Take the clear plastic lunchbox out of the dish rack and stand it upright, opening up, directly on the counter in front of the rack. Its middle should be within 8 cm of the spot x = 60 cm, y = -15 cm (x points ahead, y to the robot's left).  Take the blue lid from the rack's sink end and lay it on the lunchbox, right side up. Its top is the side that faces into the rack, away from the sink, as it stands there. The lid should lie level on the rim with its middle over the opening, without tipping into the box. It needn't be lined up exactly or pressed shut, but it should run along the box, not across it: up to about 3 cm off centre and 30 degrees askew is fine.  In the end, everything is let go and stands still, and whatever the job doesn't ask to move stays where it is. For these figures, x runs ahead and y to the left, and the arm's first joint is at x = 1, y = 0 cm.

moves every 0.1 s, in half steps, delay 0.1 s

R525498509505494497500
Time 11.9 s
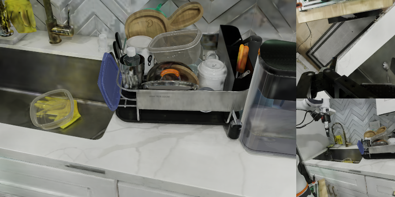C540 R417583386499597474453522585088e355525303

R552496516510490492500
R578494526515484490491
R596494527518480488491
R602494528518478486494
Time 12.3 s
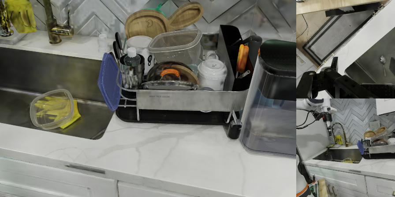C540 R423583389503598480450519584082e355525303

R578496519513482489500
R578498519513482489495
R583496523514480487495
R596496527516478486500
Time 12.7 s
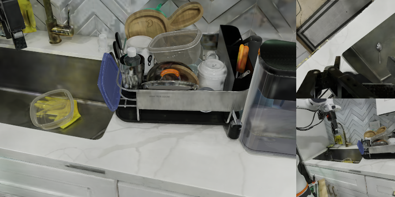C540 R435582393509599490443514581076e358524304

R578498517511484489500
R580500518511484489495
R587498522514482487495
R598498527516478486500
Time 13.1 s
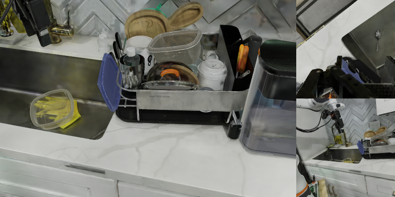C540 R446582397515599499438510577071e361524305

R580498518511482489500
R580500518512482487495
R585500523514482485495
R596500527517480484500
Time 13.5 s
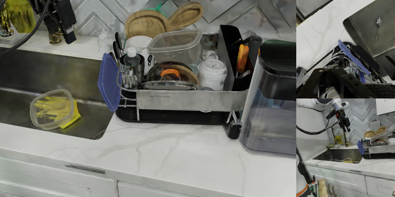C540 R457581401520598508432507573066e364523306

R576502519511484489500
R577504521513482489495
R581502529516480488495
R590502533520478487500
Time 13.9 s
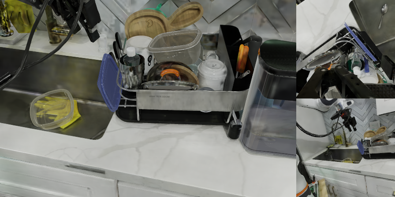C540 R469582403525595517426507567061e368522308

R569502527517482492500
R571504530517482492500
R575502537517480490500
R586500542520478489500
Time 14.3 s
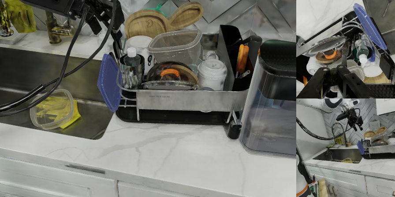C540 R481583406528592527421506562059e373521310

R571500536517482492500
R577500538517482492491
R582498541517480490491
R593496546520478487494
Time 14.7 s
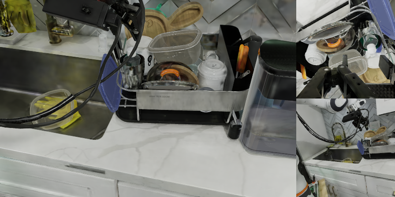C540 R491584410530588537417505555054e379521313

R577496538515482490500
R579500538515482490500
R576498540516482488500
R576496540516482488500
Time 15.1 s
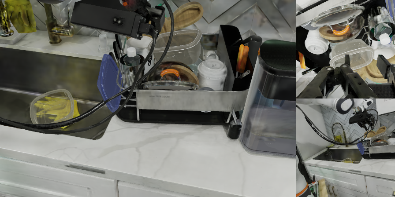C540 R502586413530583546413505548051e386521317

R571496534513484489500
R562496532511488491500
R554494529511490491494
R544492527510492492494
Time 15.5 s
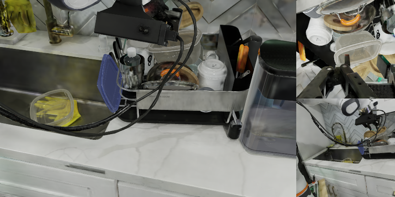C540 R510587416529579553410505543050e391522321

R539492523508492492495
R536490520507492491500
R535490518506494493500
R535492518506494493500
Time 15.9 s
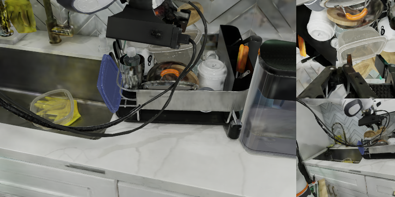C540 R514587418529577557408505540045e394522323

R535492518506494493500
R529492516506496493500
R523492515505496495500
R517490513504498495500
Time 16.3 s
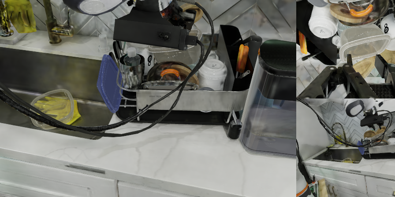C540 R517588419529576559408506538044e396523325

R516490511
R514488510
R514490508
R512492508
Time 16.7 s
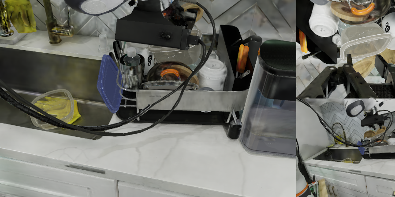C540 R517587420529575559408506538044e397523326

R509496505
R505498504
hold
hold
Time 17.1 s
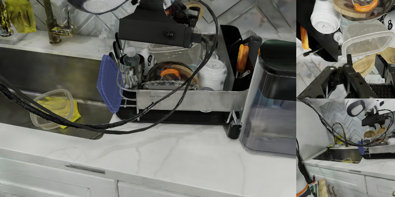C540 R519586421530574560408507538044e397523326

hold
hold
hold
hold
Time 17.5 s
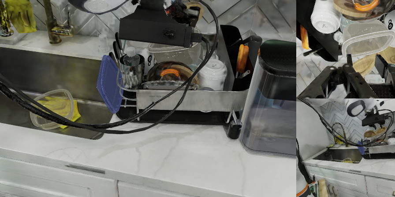C540 R519586421530574560408507538044e398523326

hold
hold
hold
hold
hold
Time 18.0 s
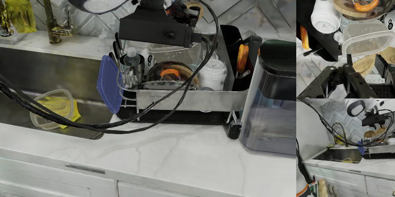C540 R519586421530574560408507538044e398523326

hold
hold
hold
hold
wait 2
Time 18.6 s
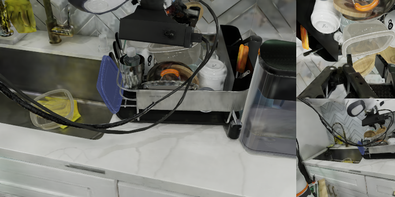C540 R519586421530574560408507538044e398523326

hold
hold
hold
hold
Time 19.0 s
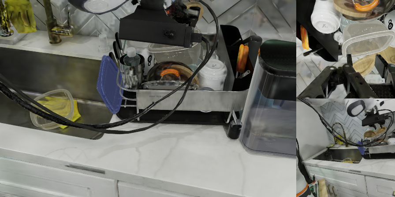C540 R519586421530574560408507538044e398523326

hold
hold
hold
hold
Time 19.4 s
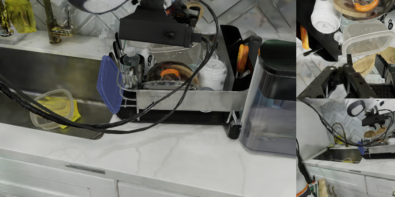C540 R519586421530574560408507538044e398523326

hold
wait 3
R513512514
R526524528502500501500
R545536548
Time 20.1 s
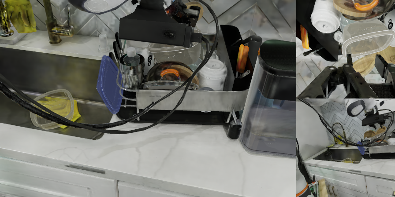C540 R519586421530574560408507538044e398524327

R564546563502498499500
R574548570
R579554574503500497500
R579554574
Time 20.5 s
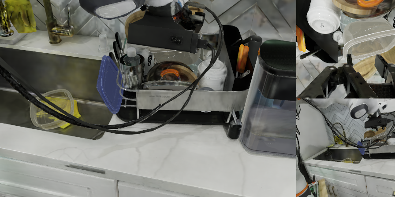C540 R523592427529573561408505538044e403526332

R573548568
R565544559
R557540549
R549534540
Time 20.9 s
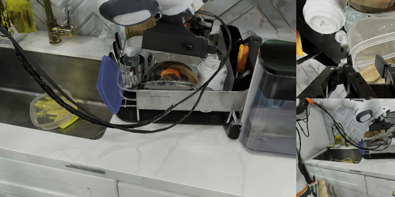C540 R530599435529573562408505538044e410531340

R541528532
R536524527
R533520524
R532518521
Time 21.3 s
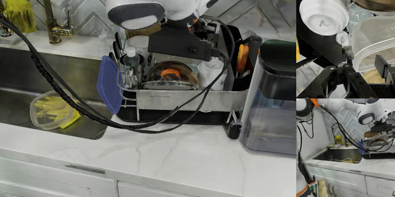C540 R533603439530573561408505538044e414534344

R530518521
R530520521
R528520520
R527516516502498499490
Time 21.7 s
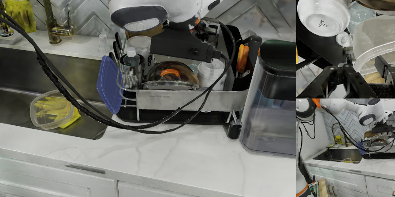C540 R534605440530573562408505538044e415535345

R523512513502498499490
R522508510501498498493
R520506510
R518504509
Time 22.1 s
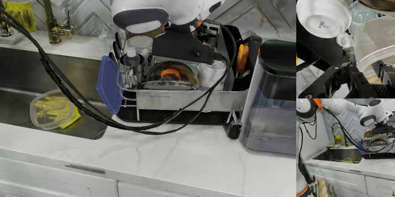C540 R535607441530573562408505538034e416536346

R518506509
R517506507
R513506504
R508504502
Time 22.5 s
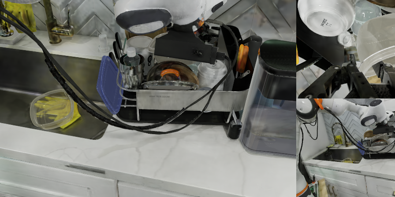C540 R537607442530572562408506538034e418537347

hold
R496498501500500500466
R494496498500500500466
R494498498500500500470
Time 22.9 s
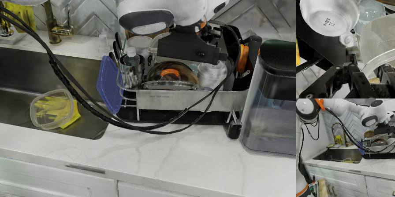C540 R538607442530572562408506538026e419538347

R495498496500500500480
R495498496500500500490
R495500496500500500490
R495500496500500500490
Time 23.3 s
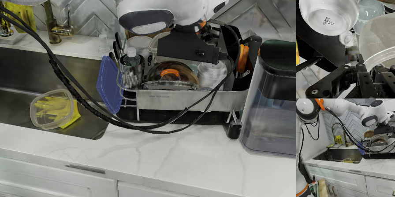C540 R538607443530572562408506538011e419538347

R495500496
R495500496
R495500496
R495500496
R495500496
R497500497
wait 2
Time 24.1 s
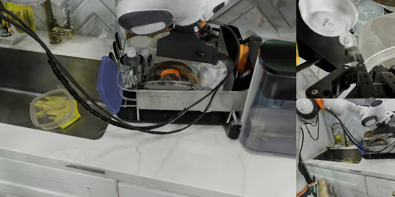C540 R537607442530572562407506537011e418538347

hold
hold
hold
hold
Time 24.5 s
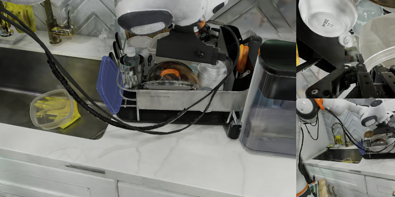C540 R537607442530572562407506537011e418538347

R501474498
R499452496
R497420482503504505490
R492398469503508511490
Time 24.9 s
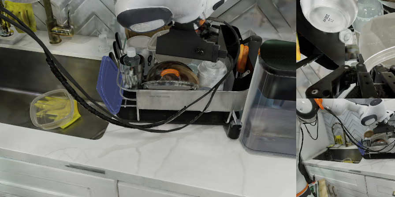C540 R537604442531571563408506538011e417537346

R488396432506514524490
R485402403508518531490
R488438387507516529490
R489472383502512523490
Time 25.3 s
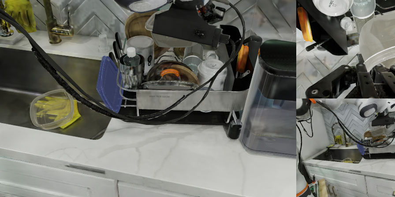C540 R536588434529570565410497543011e413532340

R485498390500510521490
R485510427500508516490
R484512431502506515490
R485510427502506515490
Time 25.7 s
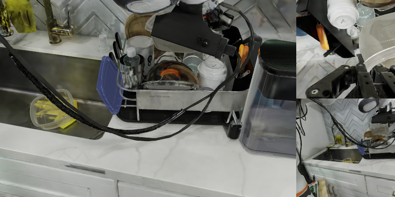C540 R536585418527571565412491547011e409528333

R488508414503506513490
R491504429503504511490
R489502426504502509490
R488502422504502509490
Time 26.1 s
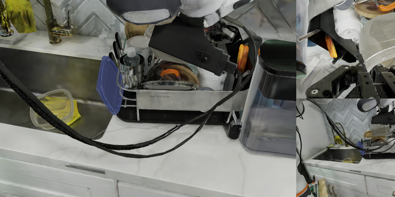C540 R536586407526572564415486551011e407526329

R489504412505502512490
R491502429504500509490
R491506427504500509490
R491512427504502509490
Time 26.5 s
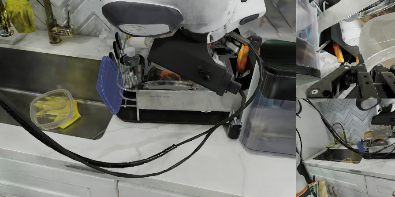C540 R535587395525572564416483552011e405525325

R492520417506502510490
R493516436504502509490
R493526436504502509490
R492536438504502507490
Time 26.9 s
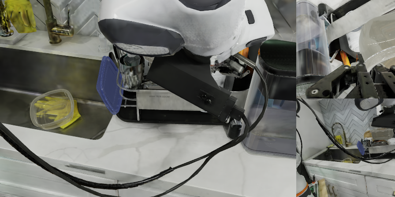C540 R535590383524572565418480553011e403524322

R492550431504502507490
R494540446504500507490
R495550457504500507490
R497560466504500507490
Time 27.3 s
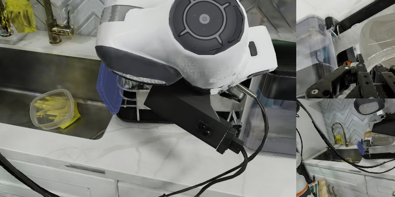C540 R534597374524572565419478554011e403524321

R499576466504500507490
R505562474
R510570480
R513578489
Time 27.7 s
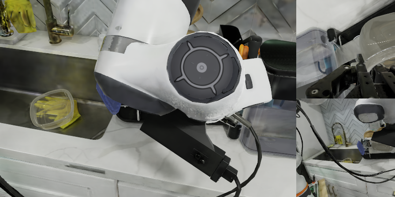C540 R532606370522572566420475554011e405525321

R515590492
R517574492
R520576495
R519570497
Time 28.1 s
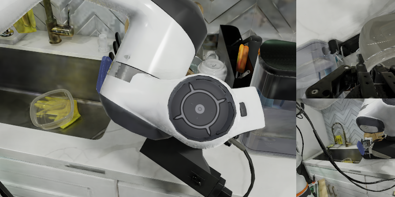C540 R532617369520571567420473553011e409526322

R519568499
R519564499
R519552499
R519544497
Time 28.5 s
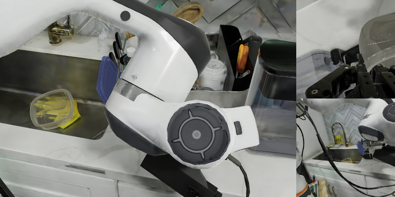C540 R532627369520571567420473553011e412528324

R519536497
R519530497
R519528499
R519526499
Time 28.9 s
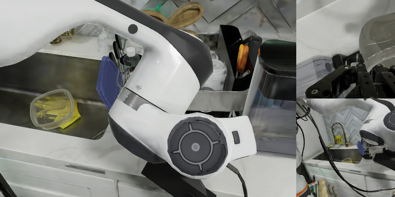C540 R532632369520572567420473553011e415529325

R517526498
R518526497
R518522497
R518516497
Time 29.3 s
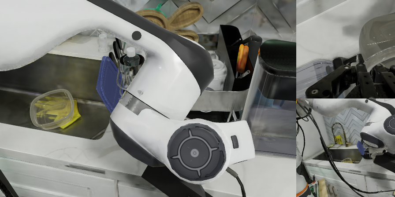C540 R532634370520572567420473553011e416530326

R518510497
R517508498
R517506498
R517506498
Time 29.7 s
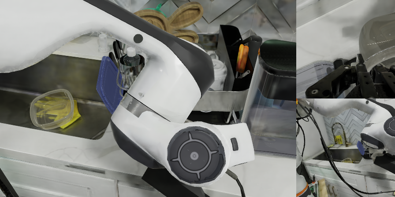C540 R532635369521572567420473553011e417530326

R515504500
R513502499
R510500501
R506498502
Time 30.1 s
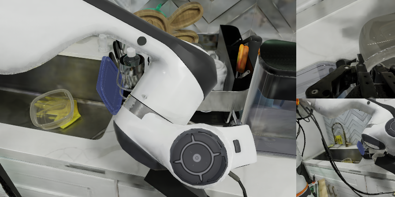C540 R534636369521572566420474554011e418531327

hold
hold
hold
hold
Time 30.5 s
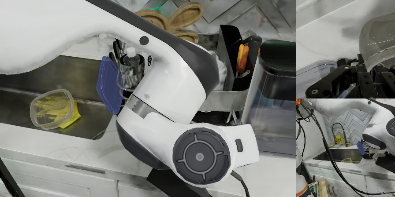C540 R535636369521572566420474554011e418531327

hold
hold
hold
hold
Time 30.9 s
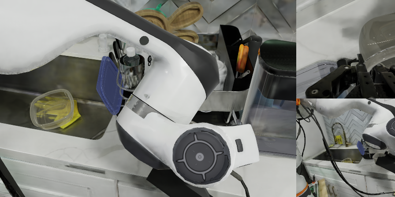C540 R535636369521572566420474554011e418531327

hold
hold
hold
hold
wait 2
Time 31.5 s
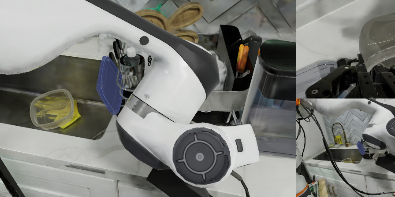C540 R535636369521572566420474554011e418531327

hold
hold
hold
hold
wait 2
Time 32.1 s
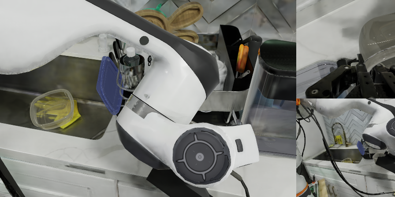C540 R535636369521572566420474554011e418531327

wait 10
R498508499
R498514499
R498514499
R500516500
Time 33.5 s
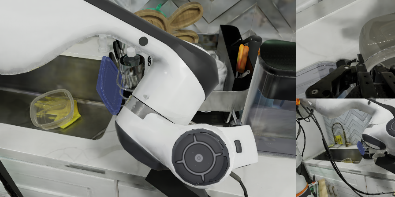C540 R534637369521572566420473554011e418531327

R502518501
R504518501
R506520502
R508522502
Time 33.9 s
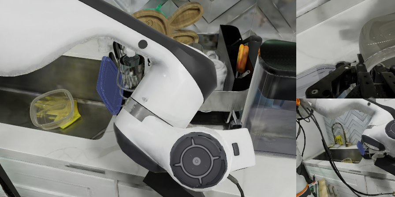C540 R533638369520572566421472554011e418531327

R510524503
R512526501
R514522502497498495534
R514520502497500495534
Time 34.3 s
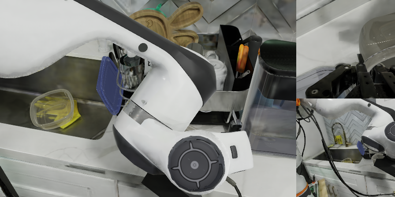C540 R532639369520572567421472554011e418531327

R514516502497500495533
R514516502497500495523
R514516502497500495513
R514516502
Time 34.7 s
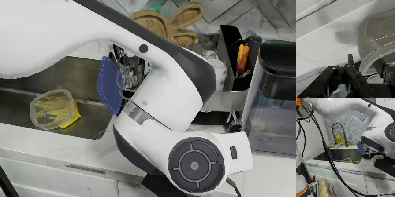C540 R532640369520572567421471554043e419531327

R515514500
R515512500
R513506499
R510500501
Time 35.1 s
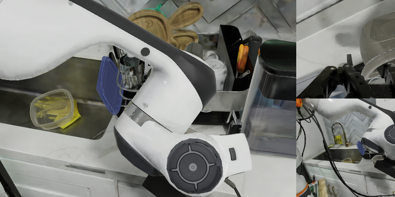C540 R533642369521572566421473555044e419532328

R508496500
R504496501
hold
hold
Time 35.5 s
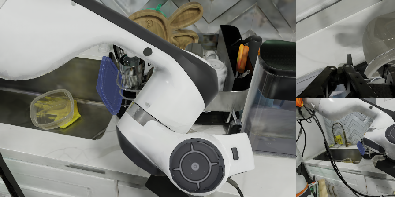C540 R534641369522572566420474555044e420532328

hold
hold
hold
hold
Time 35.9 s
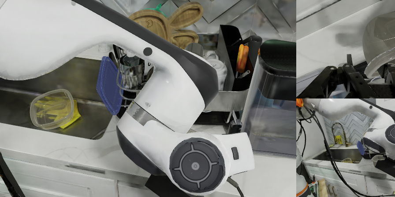C540 R534641369522572566420474555044e420532328

hold
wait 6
R494480484
R490460470
R481428449503506505500
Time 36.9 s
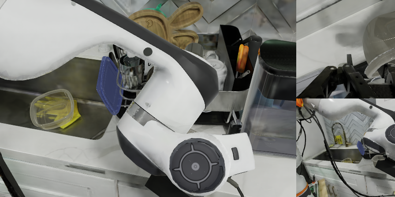C540 R534641369522572566420474555044e420532327

R471398432505510512500
R458386433508518523500
R451388439510526532500
R444404455511530536500
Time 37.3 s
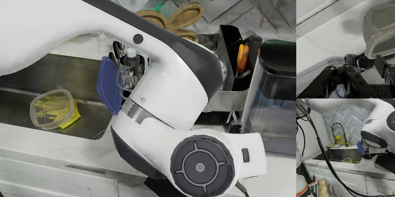C540 R535629360524572566426469560044e415529323

R441420467512532541500
R437438487509532542500
R435452496509534544500
R431460508506534545500
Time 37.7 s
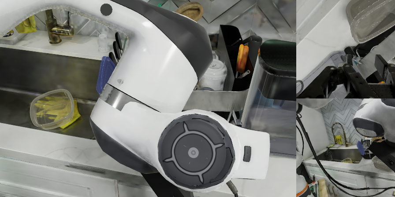C540 R531617355523572566445454570044e406525319

R429464516506532545500
R428466520506532545500
R428468522506532545500
R428470520506532545500
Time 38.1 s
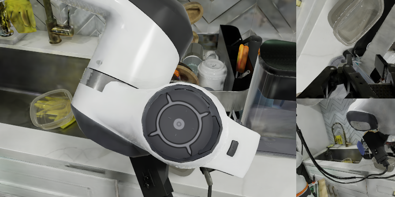C540 R525612357520573565469442575044e400523316

R428470520506532545500
R428470520504532545500
R428472520504532545500
R428472520504534545500
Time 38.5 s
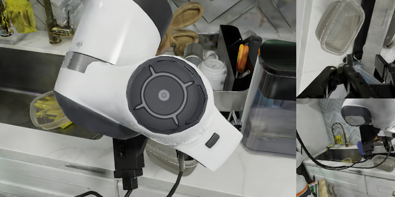C540 R519607361516574565496435576044e394522315

R429474518504534545500
R429476516506534545500
R429476516506532547500
R430478514504532547500
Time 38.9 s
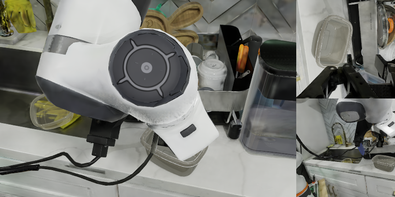C540 R512603365513574566523434571044e389521313

R430480512504532547500
R430480512504534545500
R431480510504534545500
R429482508504534547500
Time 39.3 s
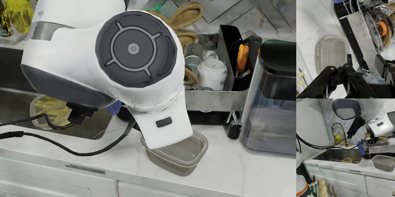C540 R506599368509574567548438562044e385521312

R429482508502534546500
R431484508502534546500
R431484508502534546500
R431486508504534547500
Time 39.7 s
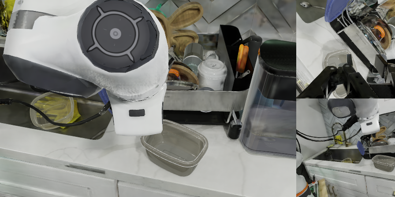C540 R500596372506573568571449549044e380521311

R432486506504532545500
R444490501503524534500
R448490502502522530500
R451492503502520530500
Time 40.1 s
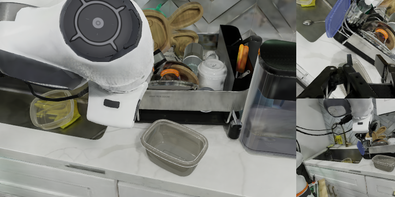C540 R494594374503572569585462536044e376521310

R453492504503520528500
R458494503503516526500
R460494501504514524500
R460492503504514524500
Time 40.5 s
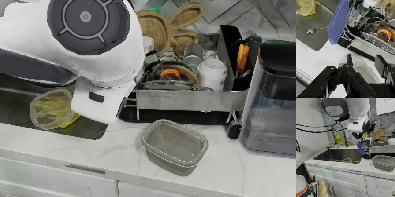C540 R491593375502572570592471528044e373521309

R460492503504516522500
R461492506504514522500
R466494503504510516500
R471494500503506511500
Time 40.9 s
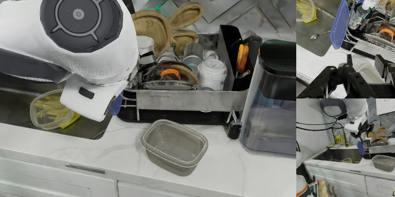C540 R488592376501571570595478521044e371521309

R474496497504504509500
R476498496504502509500
R478498496504502509500
R478498498502502507500
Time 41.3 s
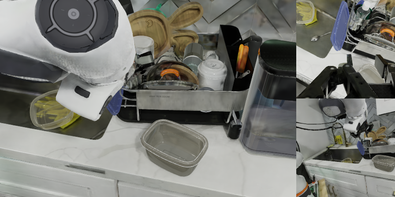C540 R487592376501571571596479519044e370521309

R482496497503502505500
R486496498
R492498498
hold
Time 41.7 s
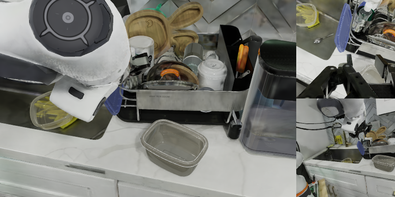C540 R485592376500570571597482518044e369522308

hold
hold
hold
hold
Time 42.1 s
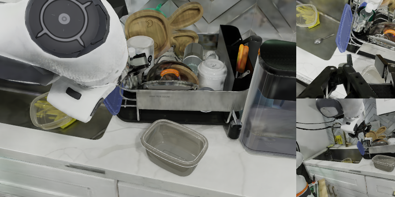C540 R484591376500570572597482518044e368522308

hold
hold
hold
hold
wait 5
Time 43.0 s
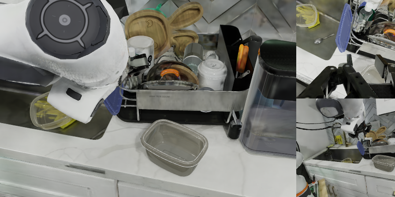C540 R484592376500570572597482518044e368522308

hold
R501498502
R501496502
R501496502
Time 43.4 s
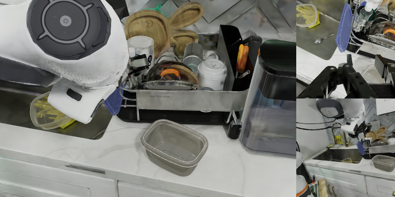C540 R484592376500570572597482518044e368522308

hold
hold
hold
hold
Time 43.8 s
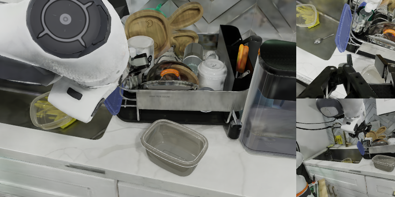C540 R485591376500570572597482518044e368522308

hold
hold
hold
hold
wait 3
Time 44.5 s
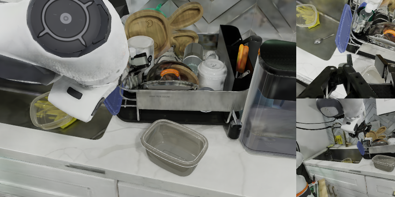C540 R485591376500570572597482518044e368522308

hold
hold
hold
hold
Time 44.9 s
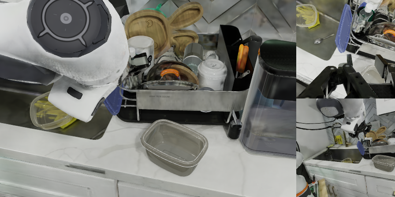C540 R485591376500570572597482518044e368522308

hold
hold
R487514509501504496500
R474526518504510493500
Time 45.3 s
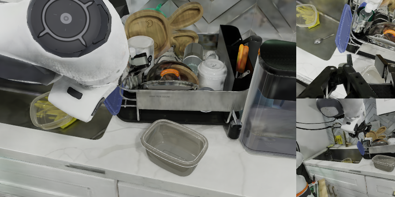C540 R485591376500570572597482518044e368522308

R455544529506518485500
R437558534507524481500
R428554528507524481500
R426558527505524481495
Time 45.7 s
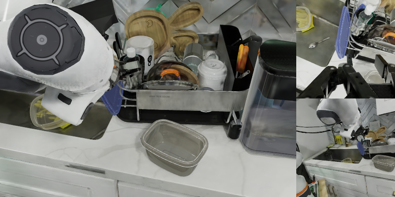C540 R481597382507567574597477511044e364523307

R433556523505522481495
R445552518503520482500
R460550516502516486500
R476542512501512490500
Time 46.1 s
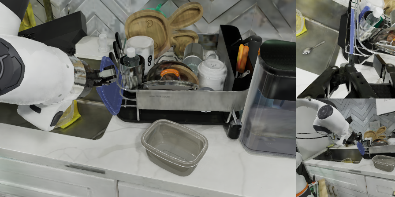C540 R473604389519563576595470501039e356525304

R487538511498510491500
R495532509498508493500
R500530506495506495495
R503530505495504496495
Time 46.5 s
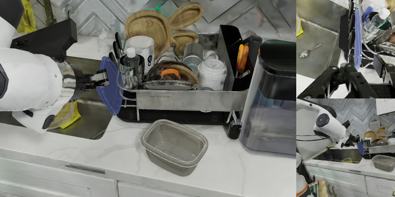C540 R471608393523561576594467498039e356525303

R505528504495504496500
R507526504497504497500
R509522507497504497500
R511520505497506497500
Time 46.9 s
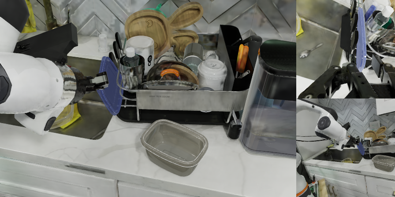C540 R470611395523561576594467498034e359524304

R510514501495506496494
R509512498495504496494
R507508496495504496500
R508506494497504497500
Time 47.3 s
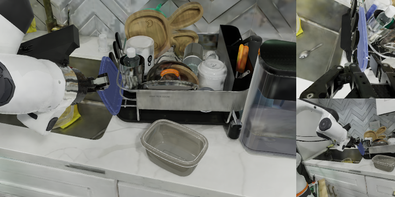C540 R471613396523561576594467498028e361523305

R508506494497504497500
R507506491497504497500
R506506493
R503504497
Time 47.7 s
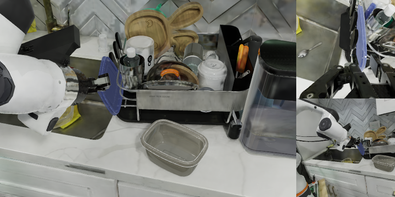C540 R471613396524561575594466497028e361523305

R501504498
hold
R498502499500500500473
R498500499500500500473
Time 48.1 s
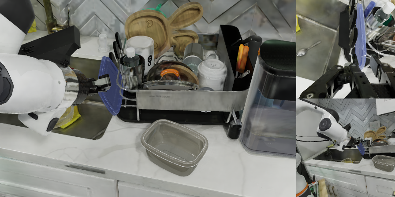C540 R472613395525562575594466497027e361523305

R498500499500500500476
R498500499500500500486
hold
hold
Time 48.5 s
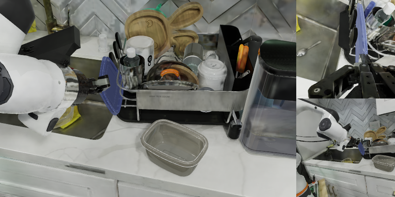C540 R472613395525562575594466497003e361523305

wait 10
R490478491
R481454485
R470422473
R458398466
R457380453503498497498
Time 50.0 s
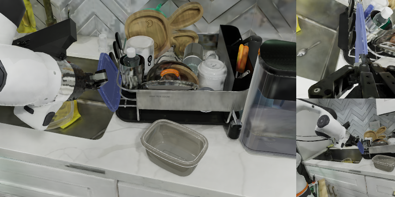C540 R470608395525562574594465498003e356525303

R460376441506496493498
R485410436509488484498
R510444434513480475498
R532480438515474469498
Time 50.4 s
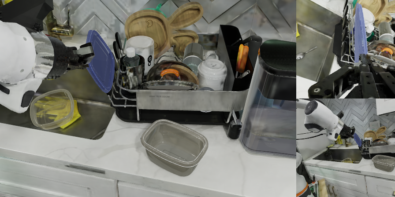C540 R468590389528557577590457499003e343531297

R548500447515470467498
R555504459518468465498
R561502467518466464498
R568496471519466462498
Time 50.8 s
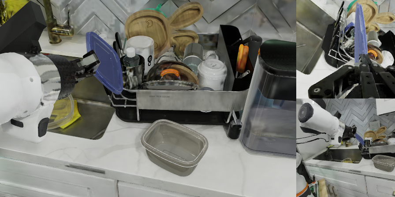C540 R473590379527546585580441506003e346531292

R575492469519468462498
R581498468519468462498
R586504466519470460498
R593518465519470460498
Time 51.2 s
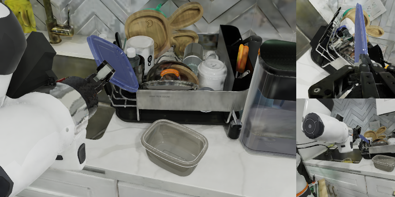C540 R481590373521532592565425511003e359527290

R597530463517470459498
R599544463515470461498
R601554466512472464498
R588552473506476471498
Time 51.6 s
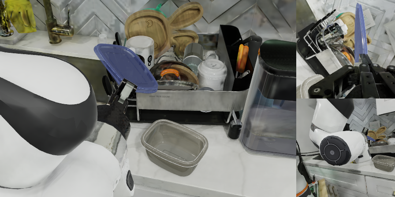C540 R491593368513517598547412509003e378523296

R585562476504478472498
R583566477506478472498
R582568473506476472498
R581578468505476474498
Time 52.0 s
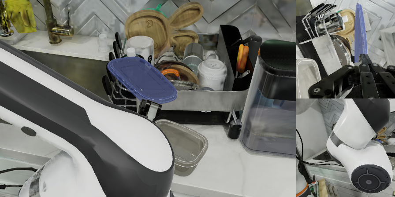C540 R502599364506510599532405507003e401524312

R580586464504476476498
R579588462506476477498
R558568468507480483498
R557566468506480485498
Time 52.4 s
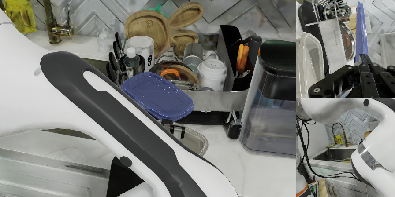C540 R512609361499505600518402506003e423534326

R554564469504482485498
R552556471506482485498
R545546471508482486498
R535534470507484489498
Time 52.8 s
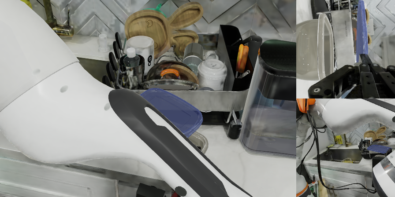C540 R519619359494504600509401505003e437546328

R528524473507486491498
R524516473506488493498
R519510476506488493498
R517508478508490494498
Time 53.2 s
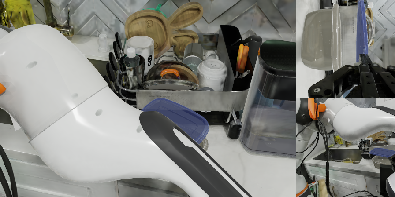C540 R523624358490503599504400504003e444553328

R515506477507490496498
R515508477507490496498
R513508477507490496498
R510504478507492498498
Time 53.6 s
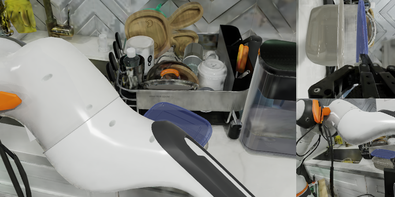C540 R525626357488503599501400503003e447557327

R506500479506492500498
R503494480506494500498
R501492480504494499498
R499490481504496501498
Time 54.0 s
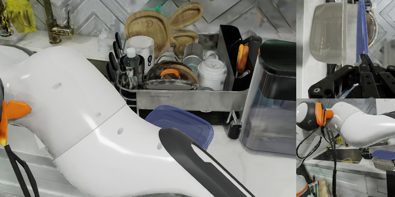C540 R527628357486502599500400502003e448560326

R499490481506496502498
R498492483504496501498
R499498487
R499500496
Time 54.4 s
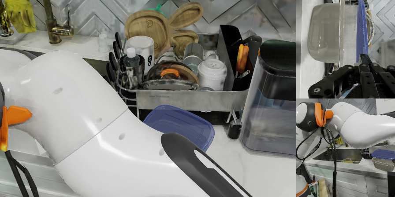C540 R527627355485500599499400500003e449560325

hold
R497500503
R497500503
hold
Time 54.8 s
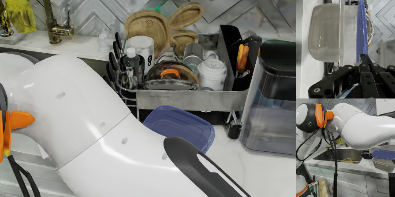C540 R527627354484500599499400499003e450561324

hold
hold
R494512498
R493522496
R493528496
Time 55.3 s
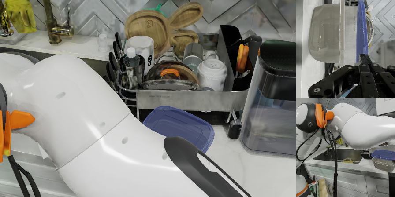C540 R526627354484500599500400500003e450561324

R495530496
R495528496
R497526495
R497524495
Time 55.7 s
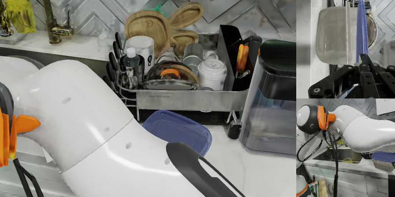C540 R526631354484500599502400501003e451563325

R499522496
R499520496
R501516496
R501512496
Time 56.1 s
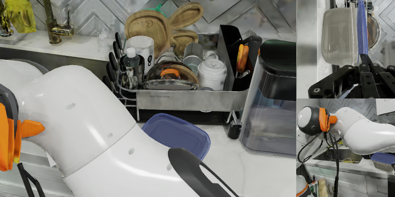C540 R525633354484500599503400500003e451564324

R503508497
R503506497
R503504497
R503504497
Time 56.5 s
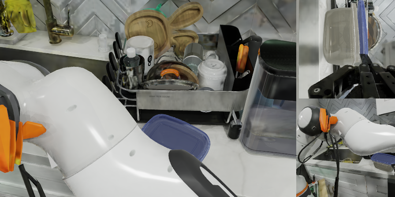C540 R525634354484500599502400500003e452565324

R502506499
R501506498
R500504500
hold
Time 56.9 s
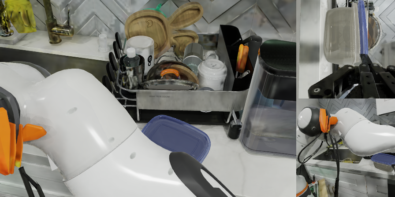C540 R525634353484500599500400500003e452565324

hold
hold
R502502501499500502526
R502500501499500502526
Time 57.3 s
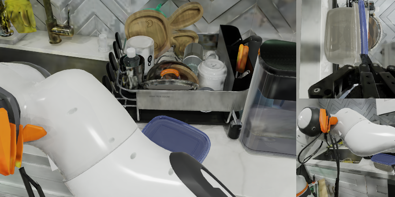C540 R525634353484500599500400500004e452565324

R502500501499500502523
R500500500499500502514
hold
hold
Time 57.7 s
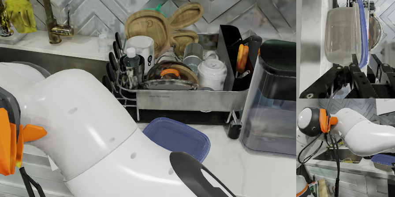C540 R525634354484500599500400500029e452565324

hold
hold
hold
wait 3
R504498478
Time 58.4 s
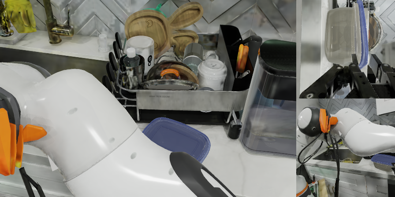C540 R525635353484500599501400500029e452565324

R508498457
R512472433500500500519
R512446418500500500519
R508430427502498501529
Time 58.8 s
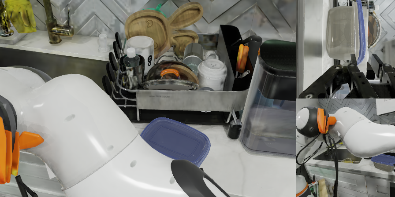C540 R527633348485501599501400501037e452565321

R503424443502496501519
R498442470502496501510
R492462490
R489478503
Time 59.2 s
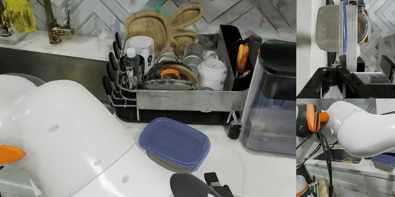C540 R529625338486501599501400501061e452564315

R488486505
R488488505
R488488505
R490490506
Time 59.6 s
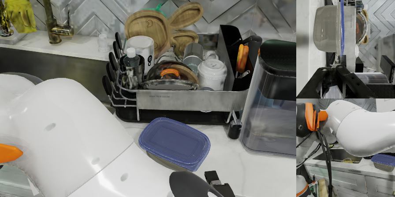C540 R529624338485501599501400501061e452563315

R493494504
R495496503
R498498501
hold
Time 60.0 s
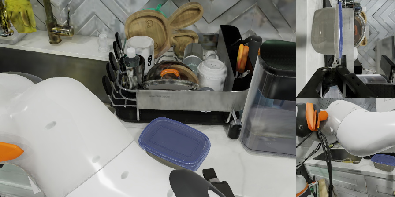C540 R528623339484500599501400500061e451563315

hold
hold
hold
hold
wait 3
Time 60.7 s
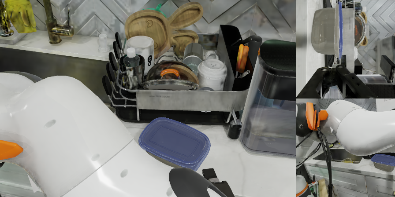C540 R528623339484500599501400501061e451563316

hold
hold
hold
hold
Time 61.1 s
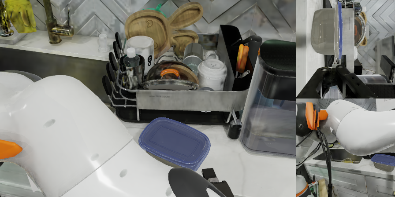C540 R528623339484500599501400500061e451563316

hold
hold
hold
hold
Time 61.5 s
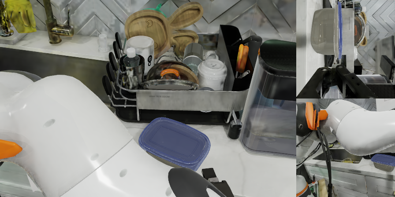C540 R528623339484500599501400500061e451563316

done
